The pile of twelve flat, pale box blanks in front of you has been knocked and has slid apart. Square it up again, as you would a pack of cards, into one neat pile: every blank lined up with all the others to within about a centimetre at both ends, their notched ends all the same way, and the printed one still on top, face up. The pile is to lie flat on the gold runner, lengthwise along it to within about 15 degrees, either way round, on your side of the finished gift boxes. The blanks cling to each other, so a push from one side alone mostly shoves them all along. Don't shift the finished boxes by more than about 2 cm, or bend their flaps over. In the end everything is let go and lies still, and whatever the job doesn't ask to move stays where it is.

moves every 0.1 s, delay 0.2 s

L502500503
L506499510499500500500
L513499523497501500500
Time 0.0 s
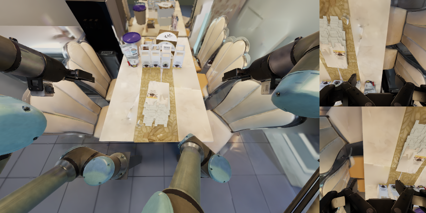C562 R592584327499588548400501496087 L420584325500588548400499501087

L521499536495502500500
L529502548494502500500
L536506558493502500500
L542513567492502499500
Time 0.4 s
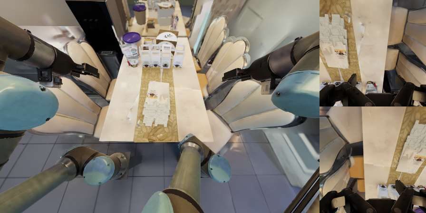C562 R592584327499588548400501496087 L425584334500590544400499503087

L549522574491503499500
L555532579491503500500
L560543582490503500500
L563554582489503500500
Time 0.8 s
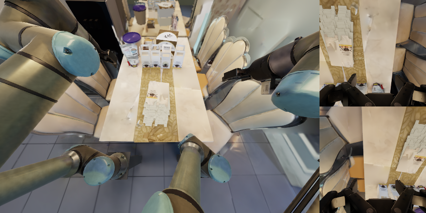C562 R592584327499588548400501496087 L443592361502594534400500506087

L564566580489503500500
L565576576489502501500
L564585569490502501500
L562591561490502501500
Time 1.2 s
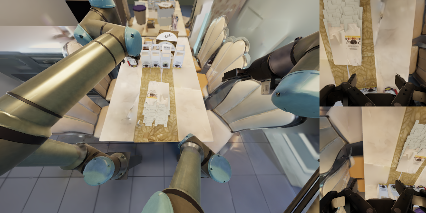C562 R592584327499588548400501496087 L462610387503597522400501509087

L557595551490502501500
L552594542491502501500
L545590533492502501500
L538581524493502501500
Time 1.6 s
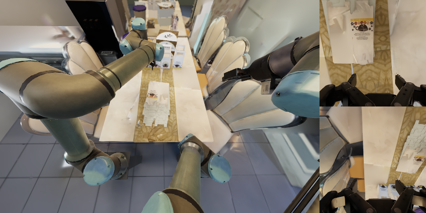C562 R592584327499588548400501496087 L483642408502600510401501511087

L530568517494501501500
L522552511496500501500
L514532506
L507515503
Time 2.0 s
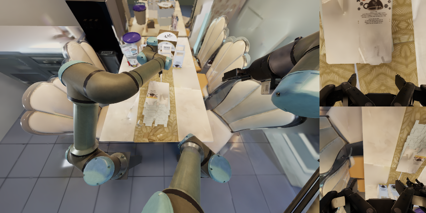C562 R592584327499588548400501496087 L496670417500600501401500513087

L503504501
hold
hold
hold
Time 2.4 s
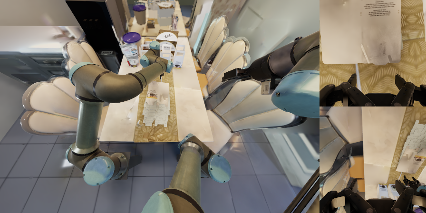C562 R592584327499588548400501496087 L498676418500600500401500512087

R499501501500499500500
R496506502499495499500
R491512505498490497500
R485520508497484495500
R480526511496479493500
R474532511496473492500
R468537511495469491500
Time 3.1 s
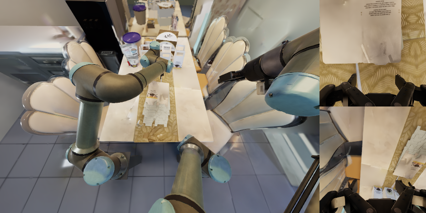C562 R588589329496589545402505482087 L498676418500600500401500512087

R462543510495465491500
R456548509495461490500
R451551505495458489500
R446554500496455488500
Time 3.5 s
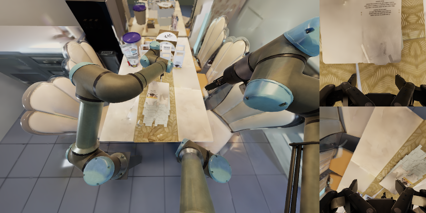C562 R576602333490592537418513445087 L498676418500600500401500512087

R443556495496453488500
R441559489496451488500
R440559482496450488500
R440559475496450489500
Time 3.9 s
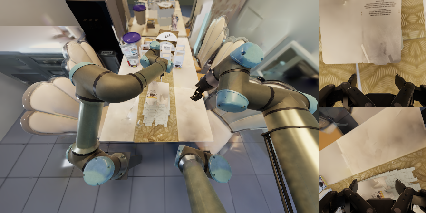C562 R557622333486596525463518409087 L498676418500600500401500512087

R442557469497450490500
R446556464497451490500
R450554460497451491500
R456551457497453491500
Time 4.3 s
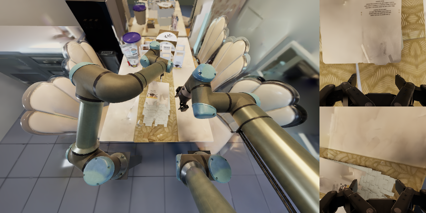C562 R535643323488599512526515405087 L498676418500600500401500512087

R461547455497455492500
R468542455498459493500
R474537457498463494500
R480533461498467495500
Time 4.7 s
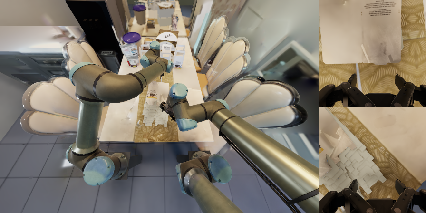C562 R520661308494600503576506435087 L498676418500600500401500512087

R484528465498471495500
R489522472499477496500
R492515479499483497500
R496509487499490498500
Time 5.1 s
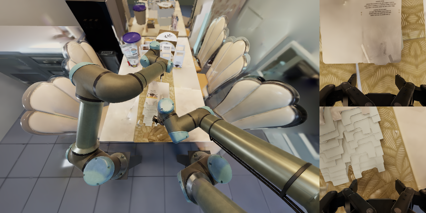C562 R513672294500600500595500470087 L498676418500600500401500512087

R498504494499495499500
R500502498
hold
hold
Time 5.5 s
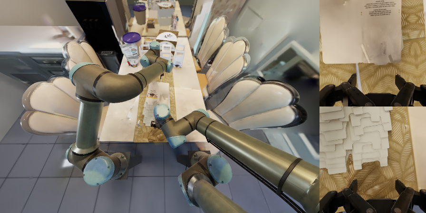C562 R511675290503600499598497482087 L498676418500600500401500512087

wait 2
R500506500 L499506499
R499512500 L499512499
R499516500 L499517498
R498516501 L499517499
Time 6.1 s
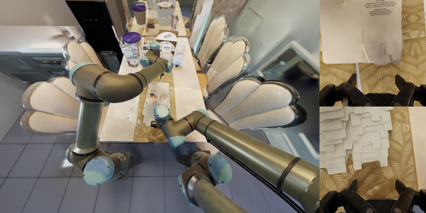C562 R511677290503600499598497482087 L498677418500600500401500512087

R499512500 L498512499
R499511501 L499512497
R500511501 L498513494
R500512502 L499514494
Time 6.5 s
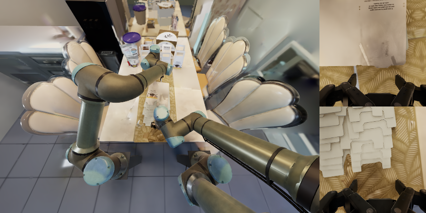C562 R511682290503600499598497482087 L498682418500600500401500512087

R500511502 L499511490
R500509502 L499508488
R500506502 L499505489
R501503501 L499499490
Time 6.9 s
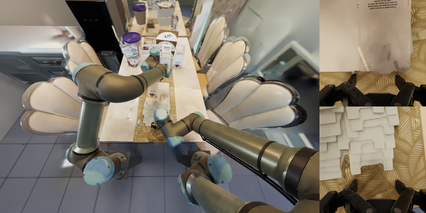C562 R511686290503600499598497482087 L498687415500600500401500512087

R500502502 L499498488
R500502502 L499499483
R500502502 L499499483
R500501502 L499499483
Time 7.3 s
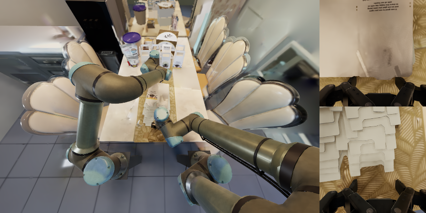C562 R511687291503600499598497482087 L498688411500600500401500512087

R500501502 L499498484
R500501502 L499498485
R500501502 L499499488
L499499489
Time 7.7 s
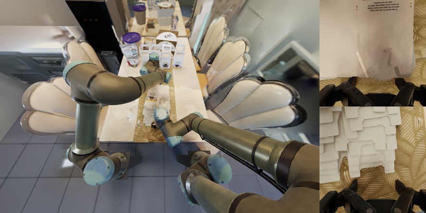C562 R511688291503600499598497482087 L497688405500600500401500512087

L500499490
L499498489
L499498490
L499498491
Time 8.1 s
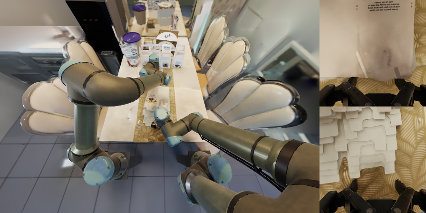C562 R511688291503600499598497482087 L497688401500600500401500512087

R500500501 L500499492
R500501500 L499499493
L499499493
L499498494
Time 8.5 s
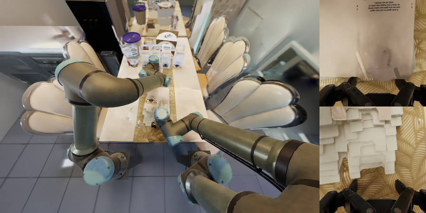C562 R511688292503600499598497482087 L497688398500600500401500512087

L500498494
L500499495
L500499495
L499499496
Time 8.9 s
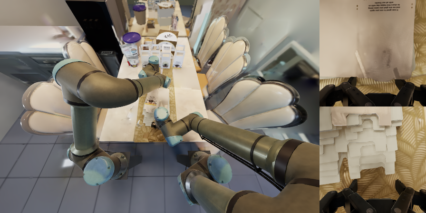C562 R511688292503600499598497482087 L497688396500600500401500512087

L499498496
L499498497
L500498497
L500499497
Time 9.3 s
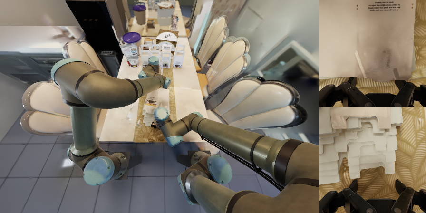C562 R511688292503600499598497482087 L497688395500600500401500512087

L500499497
L499499497
L499498497
L499498496
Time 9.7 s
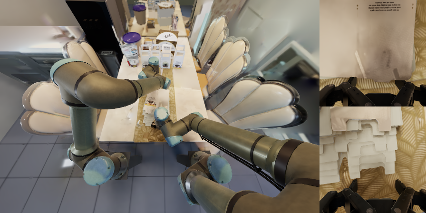C562 R511688292503600499598497482087 L497689394500600500401500512087

L500498496
L500499497
L500499497
L499499498
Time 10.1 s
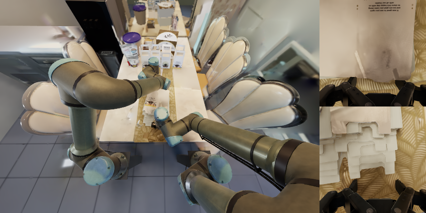C562 R511688292503600499598497482087 L497688393500600500401500512087

L499499498
hold
hold
hold
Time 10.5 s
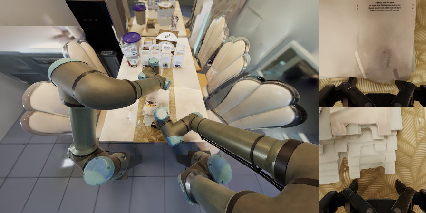C562 R511688292503600499598497482087 L497688392500600500401500512087

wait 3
R500501500 L499500494
L499500488
L499500484
L500500485
L499500485
L500500484
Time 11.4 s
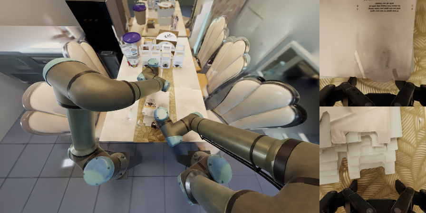C562 R511688292503600499598497482087 L496688388500600500401500512087

L500500484
L500501484
L499501484
L499501483
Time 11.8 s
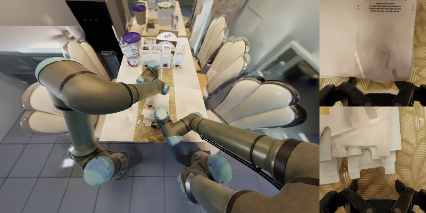C562 R511688292503600499598497482087 L496688382500600500401500512087

L500500483
L500500483
L500501483
L500501487
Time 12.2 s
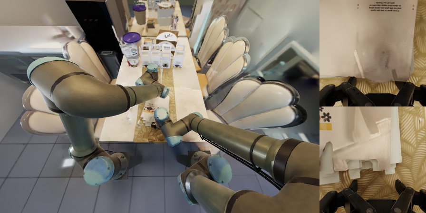C562 R511688292503600499598497482087 L495688376500600500401500512087

L500501490
L500500492
L500500492
L500500494
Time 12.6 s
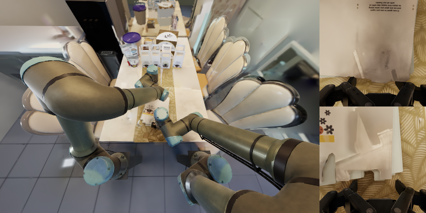C562 R511688292503600499598497482087 L495689372500600500401500512088

L500500497
L501501498
R500498498 L500500502
R500497495 L500498507
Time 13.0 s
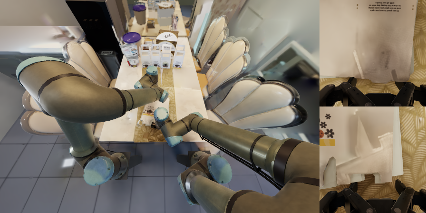C562 R511688291503600499598497482087 L495688371500600501401500512088

R504497494500497501500 L494498508499497500500
R509498495500494501500 L488499507500492500500
R512499496500491501500 L483501504500489500500
R511499497500491500500 L483500504500489500500
R508500498500493500500 L488500504500492500500
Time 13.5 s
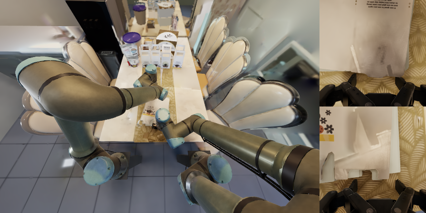C562 R513687290502600499599498487087 L492688373500600500400500507088

R508499498500493500500 L488500503500492500500
R510500498500492500500 L487500502500491500500
R512499498500490500500 L483499503500489500500
R512500499500491500500 L483499503500489500500
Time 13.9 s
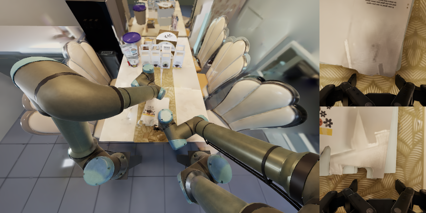C562 R516687289502600500600498497087 L488688374500600500400500496088

R509499499500493500500 L488499502500492500500
R509500499500493500500 L487500501500492500500
R509499499500492500500 L487499500500491500500
R512500500500491500500 L483500500500489500500
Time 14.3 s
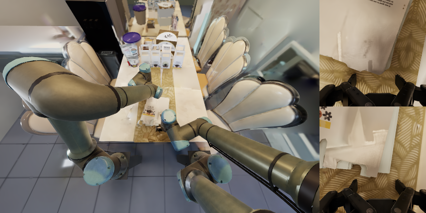C562 R520687288501600500600499508087 L482687374500600500401500483087

R512499500500491500500 L483499499500489500500
R509500500500493500500 L487500500500492500500
R509500500500493500500 L488499498500491500500
R510500501500493500500 L488500497500491500500
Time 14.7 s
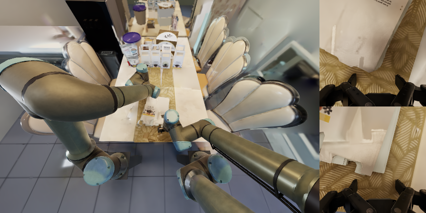C562 R523687288501600500598499519087 L476687374500600500405500470087

R512500502500491500500 L484499495500489500500
R511499502500491500500 L484500495500489500500
R508500502500493500500 L488499496501492500500
R508500503500493500500 L489500494501492500500
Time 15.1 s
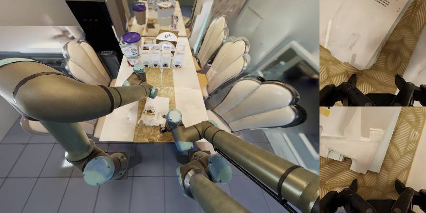C562 R526687289501600500596499528087 L472687373500600500408500461087

R509501503500492500500 L489499493500491500500
R511500504500491500500 L487500490500488500500
R511500504500491500500 L487500490500489500500
R508500504500493500500 L491500492500492500500
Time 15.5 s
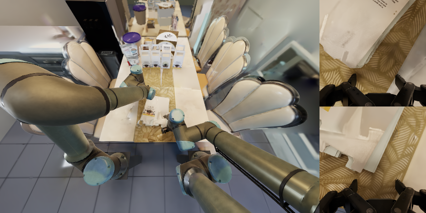C562 R530687290501600501593499537087 L468687370500600500413500450087

R508500504500493500500 L492500492500492500500
R507500506500492500500 L493500490500491500500
R509500507500491500500 L491500486500489500500
R509500507499490500500 L491499487500489500500
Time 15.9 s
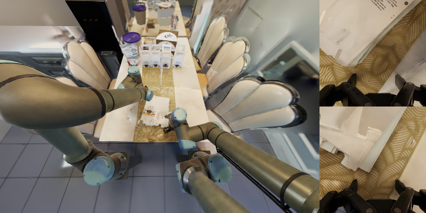C562 R533687292501600501588499547087 L464687366500600500420500440087

R507500506500493500500 L493500490500492500500
R505500507500493500500 L495500490500492500500
R505500508500493500500 L496500488500491500500
R506500510499491500500 L495500484500489500500
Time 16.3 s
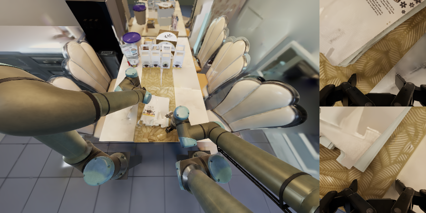C562 R535687293501600501583499555087 L462687362500600500427500432087

R506500510500491500500 L496500484501489500500
R504501508500493500500 L497500489501492500500
R504500508500493500500 L498500489500492500500
R503501509499492500500 L498501488500491500500
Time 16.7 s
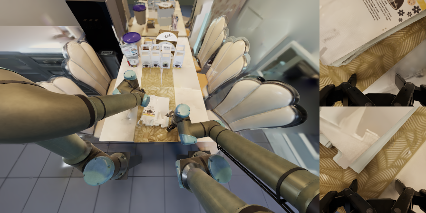C562 R537687297501600501577499564087 L460687356500600500437500422087

R503500511500491501500 L498501483500489500500
R503501511500491501500 L499500483500489500500
R502500509500493500500 L499500488500492500500
R501500509500493500500 L500500489500492500500
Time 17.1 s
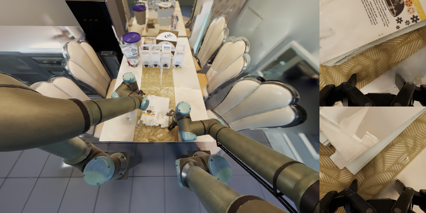C562 R538687300500600501570500572087 L459687351500600500447500415087

R500500510500492500500 L500501487500492500500
R501501512500491500500 L500500484500489500500
R500501512500491500500 L500501484500489500500
R501501509500493500500 L501501488500492500500
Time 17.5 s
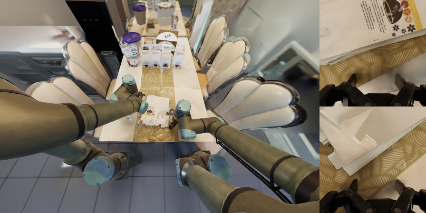C562 R538687303500600500563500577087 L459687347500600500455500411087

R500500509500493500500 L501501488500492500500
R499500510500492500500 L501500487500491500500
R498501512500491500500 L501500484501489500500
R498501511500491500500 L502501484501490500500
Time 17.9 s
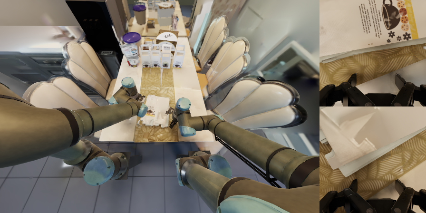C562 R538687307500600500556500583087 L459687342500600500466499406087

R498501509500493500500 L502501488500492500500
R498500508500493500500 L502501489500492500500
R498501508500493500500 L502500489500493500500
R498501509500493500500 L502501487500492500500
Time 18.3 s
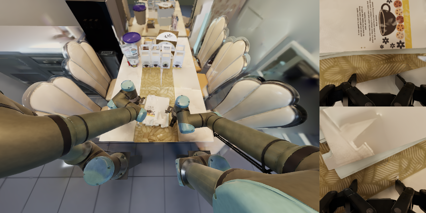C562 R538687310500600500546500589087 L459687337500600500478500402087

R498501508500494500500 L502500489500493500500
R498500507500494500500 L501501490500493500500
R498500506499494500500 L502500491500494499500
R498501505499496500500 L501501494500495499500
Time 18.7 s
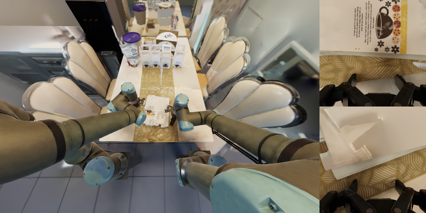C562 R537688313500600500540500592087 L460688333499600500487500401087

R498501505500497500500 L502500494500496500500
R498501504500497500500 L502501494500496500500
R499500504500496500500 L502500494500496500500
R499500504500496500500 L501501494500496500500
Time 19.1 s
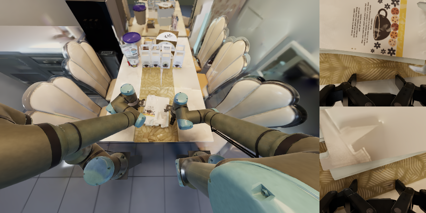C562 R536688315500600500535500594087 L460688330500600500493500400087

R499500503500497500500 L502500495500497500500
R499500504500497500500 L501501495500497500500
R499501503 L501500497500497500500
R499501503500498500500 L501500497
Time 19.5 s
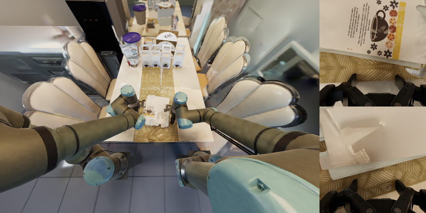C562 R536688316500600500531500595087 L461688328500600500497500400087

R499501502500498500500 L501500497500498500500
R499500503 L501501496
R499500502500498500500 L501501497500498500500
R499500503 L501500498500498500500
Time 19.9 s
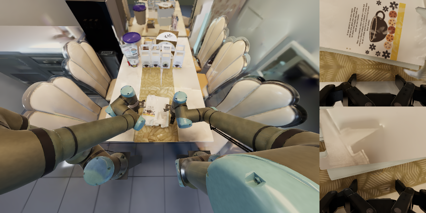C562 R536688317500600500528500596087 L461688327500600500500500400087

R499500502500498500500 L501500498
R499500502 L501500497500498500500
R499500502500498500500 L501501496
R500501502 L500501497500498500500
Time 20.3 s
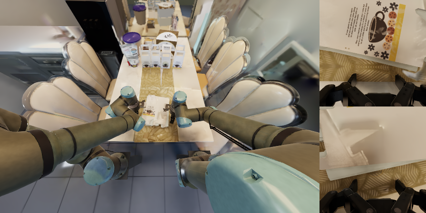C562 R535688317500600500526500596087 L461688326500600500502500400087

R500501502500498500500 L501500498500498500500
R499500502 L501500498
R499500502500498500500 L501500497500498500500
L500501498
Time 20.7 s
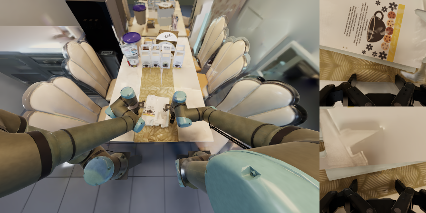C562 R535688318500600500525500597087 L461688325500600500505500400087

hold
hold
hold
R496501499 L506501498
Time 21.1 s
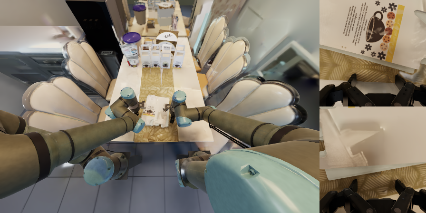C562 R535688318500600500523500597087 L461688325500600500506500400087

R491501497 L512501496
R491501496 L512501496
R492500497 L510501495
R493501498 L510501494
R491501497 L512501492
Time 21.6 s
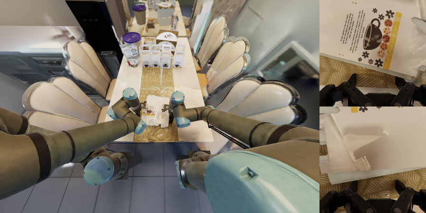C562 R532688317500600500523500597087 L464688324500600500506500400087

R491501497 L512500493
R493500498 L509500495
R495500499 L507500496
R497500500 L503500498
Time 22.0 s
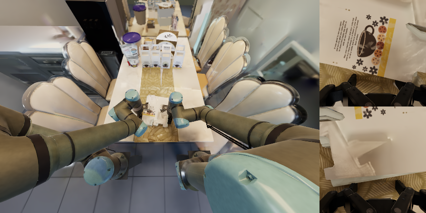C562 R530689316500600500523500597087 L468688321500600500506500400087

R497500499 L503500498
hold
hold
R503499500 L498499500
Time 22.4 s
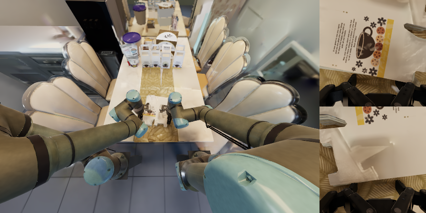C562 R529689316500600500523500597087 L469689321500600500506500400087

R505498500 L496498501
R508498505499498500500 L495498507500501500500
R509499510499496500500 L497499512500503500500
R509499515500495500500 L499499517500504500500
R508499513500496500500 L499499516499504500500
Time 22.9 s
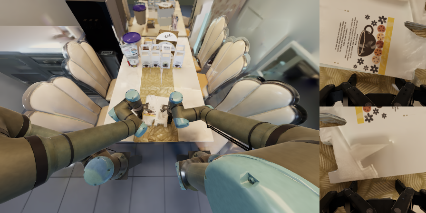C562 R530688317500600500522500598087 L468688322500600500505500400087

R506499514500496500500 L499500516499504500500
R505500514500496500500 L499500516499504500500
R504501515500495500500 L500501516500505500500
R504501514500495500500 L500500516499504501500
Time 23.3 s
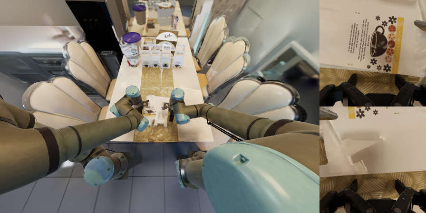C562 R533688322499600500517501599087 L468688328500600499500499400087

R504500515500495500500 L500501516499504501500
R504500514500496500500 L500500517499504500500
R503500513500496500500 L500501515500504500500
R503501512500496500500 L500501513500504500500
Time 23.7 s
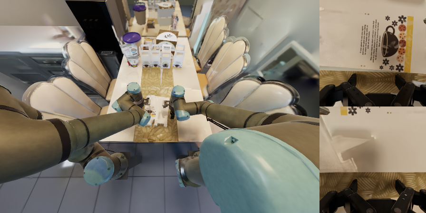C562 R534688327499600500510500599087 L468688334500600499495499400087

R502500511500496500500 L501501512500503501500
R502500511500497500500 L500500513499503500500
R501500510500497500500 L501500512499503500500
R501501509 L500501511
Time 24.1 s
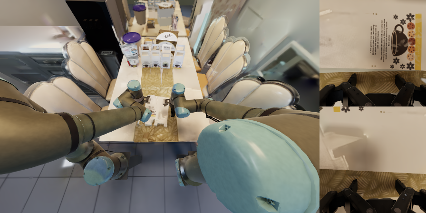C562 R535688332499600500506500600087 L469688338500600499490499401087

R501501508500497500500 L501501509500503500500
R501500507 L500501508
R501500507500497500500 L500500507500502501500
R501500506 L500501507500501501500
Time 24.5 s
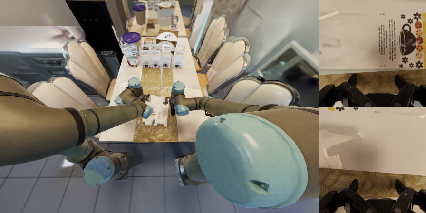C562 R535688335499600500502500600087 L469688342500600498487498401087

R501501506499498500500 L500500507500502501500
R501500505 L500501506
R501500505500498499500 L500500505499502500500
R501500503 L500501504
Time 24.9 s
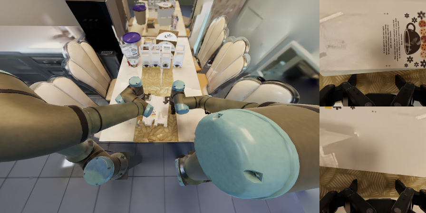C562 R535688337499600500500500600087 L469688345499600498485498401087

R501501503 L500501503
R500501503 L500501503
R500500503500499500500 L500501503
R501500503 L501501503
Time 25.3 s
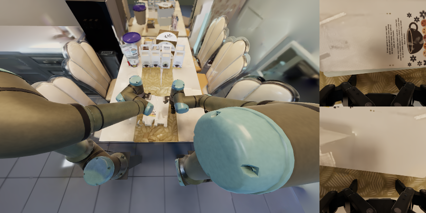C562 R535688338500600500499500600087 L469688346499600498483498401087

R501500502 L500501503500501500500
R501501503 L500501503
R500501503500499500500 L500500503
R500501503 L501501503
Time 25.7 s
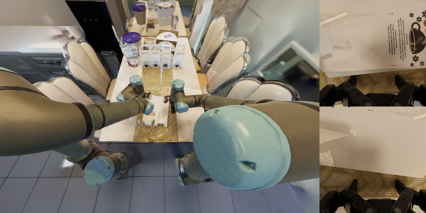C562 R535688339500600500498500600087 L470688347499600498483498402087

R501500502 L500500503500501500500
R501500502500499500500 L500501503
R501500503 L500500504
R500500503 L500501503
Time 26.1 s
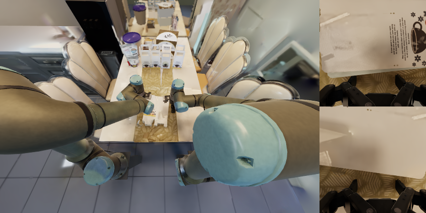C562 R535688340500600500497500600087 L470688348499600498482498402087

R500501503 L500501503499501500500
hold
hold
hold
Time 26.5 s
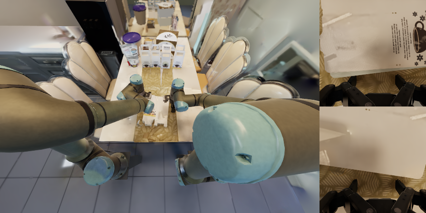C562 R535688341500600500496500600087 L470688349500600498481498402087

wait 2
R496500503 L501501500
R491500506
R492500505
R492501504 L502500500
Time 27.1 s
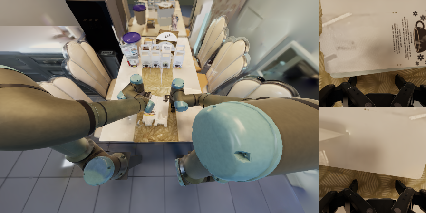C562 R534689342500600500496500600087 L470688349499600497481497402087

R493501503 L503500500
R490501504 L502500500
R490500503
R493500502
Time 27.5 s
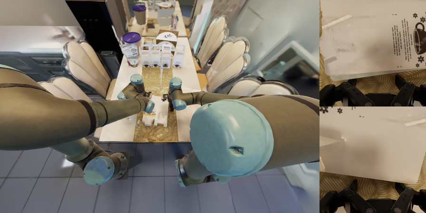C562 R532689344500600500496500600087 L470688349500600497480497402087

R495501501
R497501500
R497501500
R497501500
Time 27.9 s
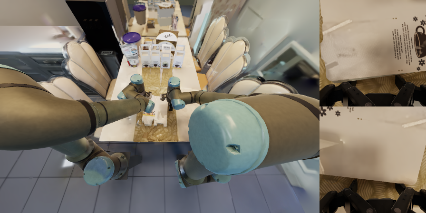C562 R530688345500600500496500600087 L471688349500600497480497402087

R498501499
R498501499
R501500498 L498498500
R504498498 L496496500
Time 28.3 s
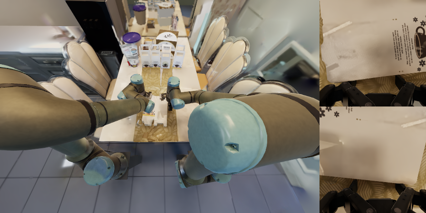C562 R529688345500600500496500600087 L471688349500600497480497402087

R504498498 L496496500
R505493498 L496492500
R504488499 L496488500
R505484499 L495483501
R505483500 L495482502
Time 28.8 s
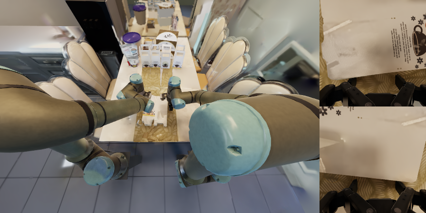C562 R530687345500600500496500600087 L469687349500600497480497402087

R503489500 L496488501
R502494500 L498494501
hold
hold
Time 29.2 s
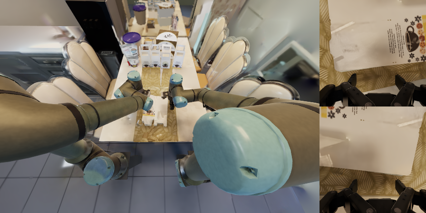C562 R532682345500600500496500600087 L468682349500600497480497402087

hold
R501494499 L499494502
R502489498 L498488504
R503484497 L497483506
R503484498 L497483506
R503483498500501500500 L497484506501501500500
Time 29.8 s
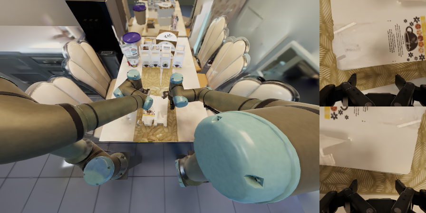C562 R532680344500600500496500600087 L468680350500600497480497402087

R503484498 L497484506
R503484498 L497484506
R502490499 L498489504
R503490498500501500500 L497490505
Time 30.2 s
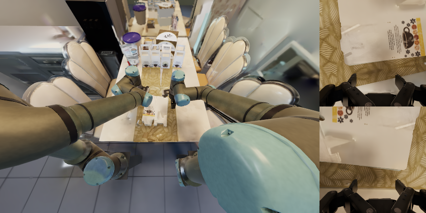C562 R533674343500600500497500600087 L467674352500600498479498402087

R504489497 L496489507
R505485496500502500500 L495485510
R504487497 L496486509
R504487497500502500500 L495487508501501500500
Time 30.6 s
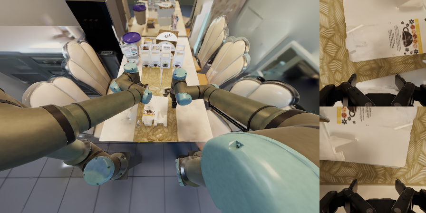C562 R534670342500600499498501600087 L466670354500600498479498402087

R505487497 L495487508
R505485496500502500500 L495486509
R505486496 L496486509
R505487496500502500500 L495487510
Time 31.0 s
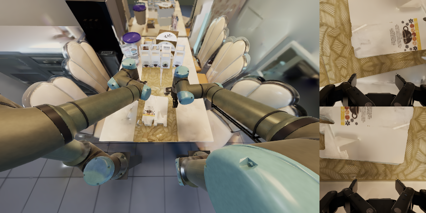C562 R536666341500600499500501600087 L464666357500600498479498402087

R506489496 L494488511
R506489495500502500500 L494489512501501500500
R506489495500502500500 L494491511
R506489495 L494490510
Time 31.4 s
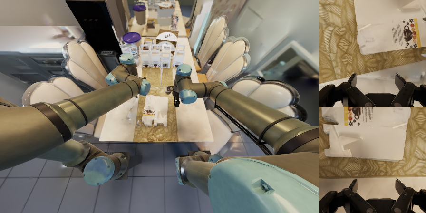C562 R538661339500600499502501600087 L462661361500600499478499402087

R506490495500502500500 L494490511
R506489495500502500500 L494489511501501500500
R506490495 L495491511
R504494497 L496494507
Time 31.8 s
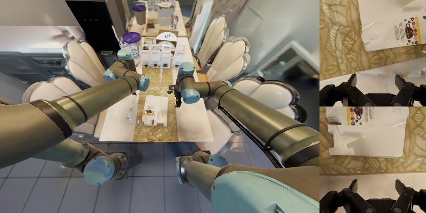C562 R540658338500600499504501600087 L461657364500600499478499403087

R501497499 L498497503
hold
hold
hold
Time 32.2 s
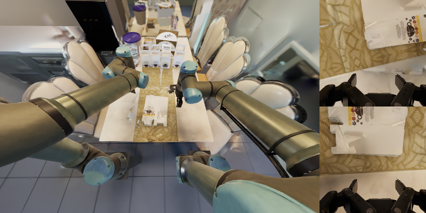C562 R541655337500600499505501600087 L459655367500600500477500403087

R498504501 L501505496
R497509502 L503509493
R496513503500499500500 L505513490
R496514503499498500500 L505512490499499500500
R496514503 L505512490
R496514503499498500500 L505512490
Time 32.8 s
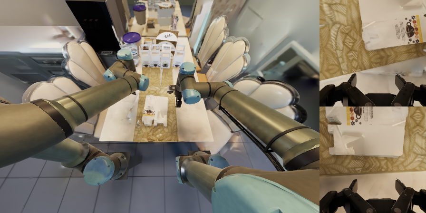C562 R540658337500600499504501600087 L460659364500600500477500403087

R497511503 L504511492
R497512502500498500500 L504511491
R497512502 L504511491
R496514502499498500500 L505513489
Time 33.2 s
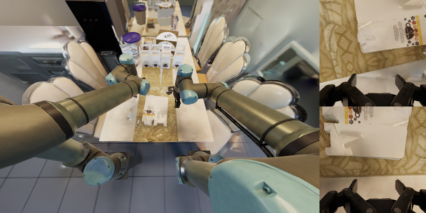C562 R539662339500600499502501600087 L462663361500600499478499402087

R496514502 L505512490500499500500
R496514502499498500500 L506512490
R496513503 L505512490
R496511502 L504510492
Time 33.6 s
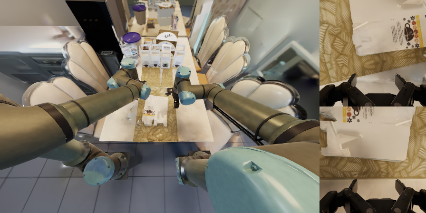C562 R538667340500600498500502600087 L463667357500600499478499402087

R496512502499498500500 L504510492499500500500
R496512502 L505511491
R496514503 L505513489
R496513504500499500500 L505514489500499500500
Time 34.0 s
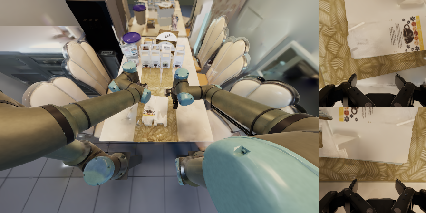C562 R536672341500600497498503600087 L465671354500600498479498402087

R496514503 L505513490
R496513502499498500500 L505513490
R497512501 L504511492
R497511501 L503511495
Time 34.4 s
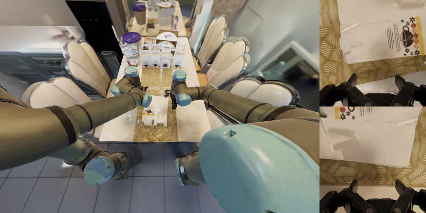C562 R535675342500600498497502600087 L466675351500600498480498402087

R498511501 L503511498
R498512500 L502512499
R498511500 L502511499
R498510500 L502510499
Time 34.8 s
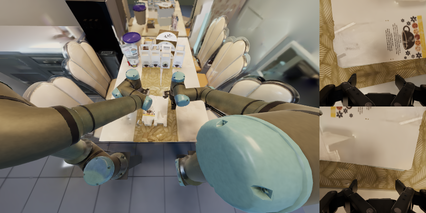C562 R534680343500600497496503600087 L467679349500600498480498402087

R498509499 L503509499
R499509499 L502508500
R499508499 L502507500
R499507500 L501507500
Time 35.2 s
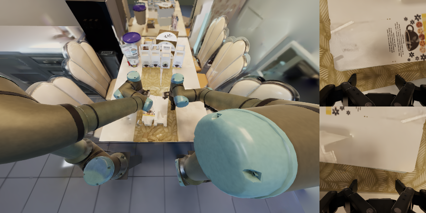C562 R534682343500600497496503600087 L468682349500600498480498402087

R499507499 L501506499
R499506499 L501506499
R499506499 L502505499
R499505500 L502505499
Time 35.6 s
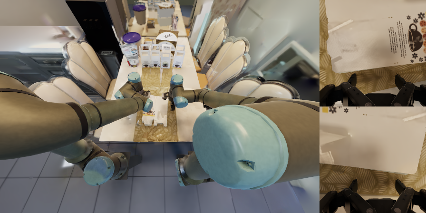C562 R533684343500600497496503600087 L468684349500600498480498402087

R499505499 L501504499
R499504499 L501504499
R499504499 L501504500
R499504499 L501504500
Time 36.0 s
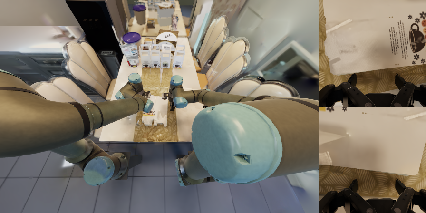C562 R533686343500600497496503600087 L468686349500600498480498402087

R499503500 L501503500
R499503499 L502503499
R499503500 L502503499
R499504500 L502503499
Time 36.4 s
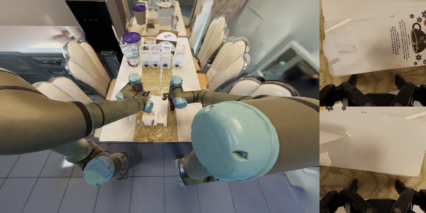C562 R533687343500600497496503600087 L468687349500600498480498402087

R499504500 L502503500
R499504500 L502503500
R499503499 L502503499
R499503500 L502502499
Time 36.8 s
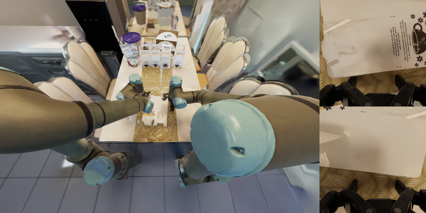C562 R533688343500600497496503600087 L469688349500600498480498402087

R499502499 L501502499
R499502499
hold
hold
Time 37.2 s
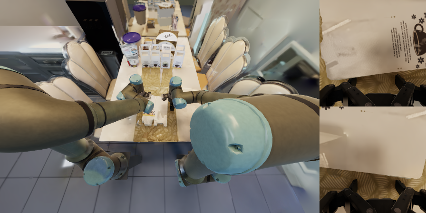C562 R532688343500600497496503600087 L469688349500600498480498402087

hold
L501501500
R499501499
R497501500 L503501500
R496501501 L503500500
R497500502 L503500500
R498500502
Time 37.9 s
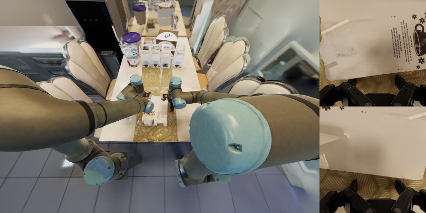C562 R532689343500600497496503600087 L470689349499600498480498402087

R498500501
R497500501
R498500501
R498500501
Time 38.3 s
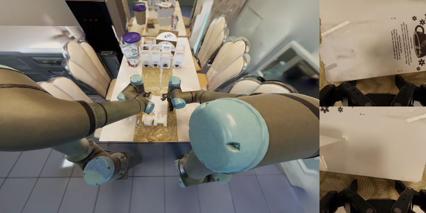C562 R531689344500600497496503600087 L470689349500600498480498402087

R498500501
R497500501
R497500501
R497500501
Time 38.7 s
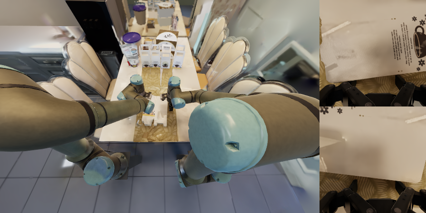C562 R530689344500600497496503600087 L470688349500600498480498402087

R497500501
R496500501
R497500501
R497500501
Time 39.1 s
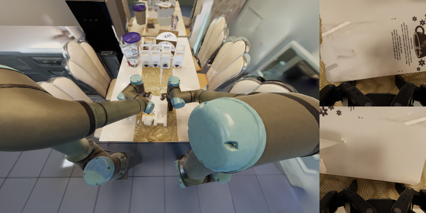C562 R529689344500600497496503600087 L470688349500600498480498402087

R498500501
R498500501
R498500501
hold
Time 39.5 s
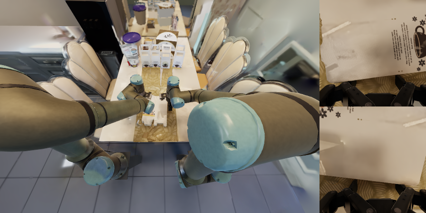C562 R529689344500600497496503600087 L470688349500600498480498402087

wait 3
R501498500 L498498500
R502496499 L496496500
R504490499 L494491501
R506486500 L494487501
R506483500 L494483501
R506483501 L494483500
R504487501 L495488501
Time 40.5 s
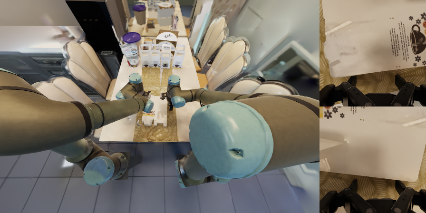C562 R530685344500600496496504600087 L468685349499600498480498402087

R503487501 L497488502
R502486500 L498487503
R503482500 L498483504
R503482500 L497483504
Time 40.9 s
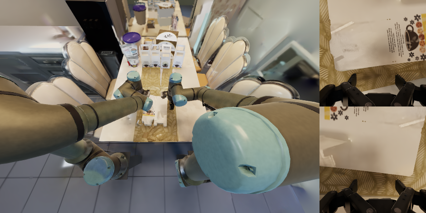C562 R531681344500600496496504600087 L467681349500600498480498402087

R503482500501501500500 L497483505
R502483499 L497483504
R503483499 L497483504
R502486500 L498487503
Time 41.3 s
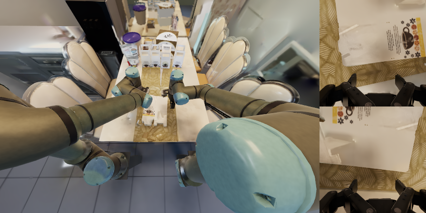C562 R532675343500600497496503600087 L467675351500600498480498402087

R504487500501501500500 L497488506
R504487498 L496489507
R506486497501502500500 L495486510
R505487496 L495487509
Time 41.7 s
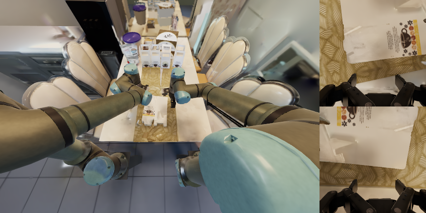C562 R533671343500600497497503600087 L466671352500600498480498402087

R505487497500502500500 L495487509501501500500
R505486496 L494487509
R506485497501502500500 L494486510
R505486497 L495487510
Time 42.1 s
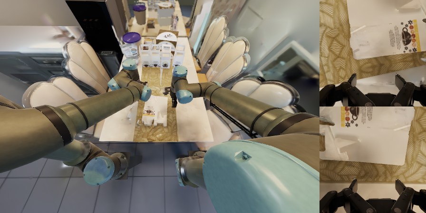C562 R534666341500600498499502600087 L465666356500600498479498402087

R506488497501502500500 L494488510
R506489495500502500500 L494489511500501500500
R507489495500503500500 L493490512
R506489495 L494491511
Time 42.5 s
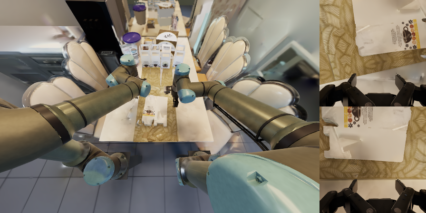C562 R536662340500600498501502600087 L463661359500600499478499402087

R507490495501502500500 L493491511501501500500
R507490495501502500500 L493491512
R507490495 L493491513
R506490496500502500500 L494491512
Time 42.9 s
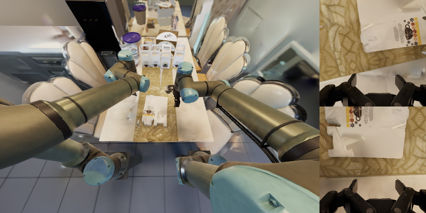C562 R538658338500600499504501600087 L461658363500600499477499403087

R504493497 L495495507
R502496499 L497498503
hold
hold
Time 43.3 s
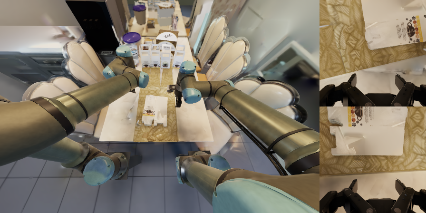C562 R540656337500600499506501600087 L460655367500600500477500403087

hold
hold
hold
hold
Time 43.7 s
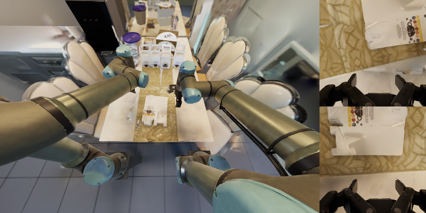C562 R540656337500600499506501600087 L459655367500600500477500403087

hold
hold
hold
hold
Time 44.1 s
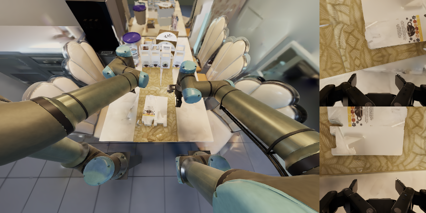C562 R540656337500600499506501600087 L459655367500600500477500403087

hold
hold
hold
hold
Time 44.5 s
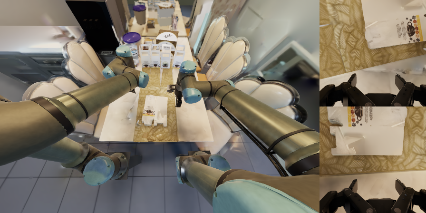C562 R540655337500600499506501600087 L459655367500600500477500403087

done
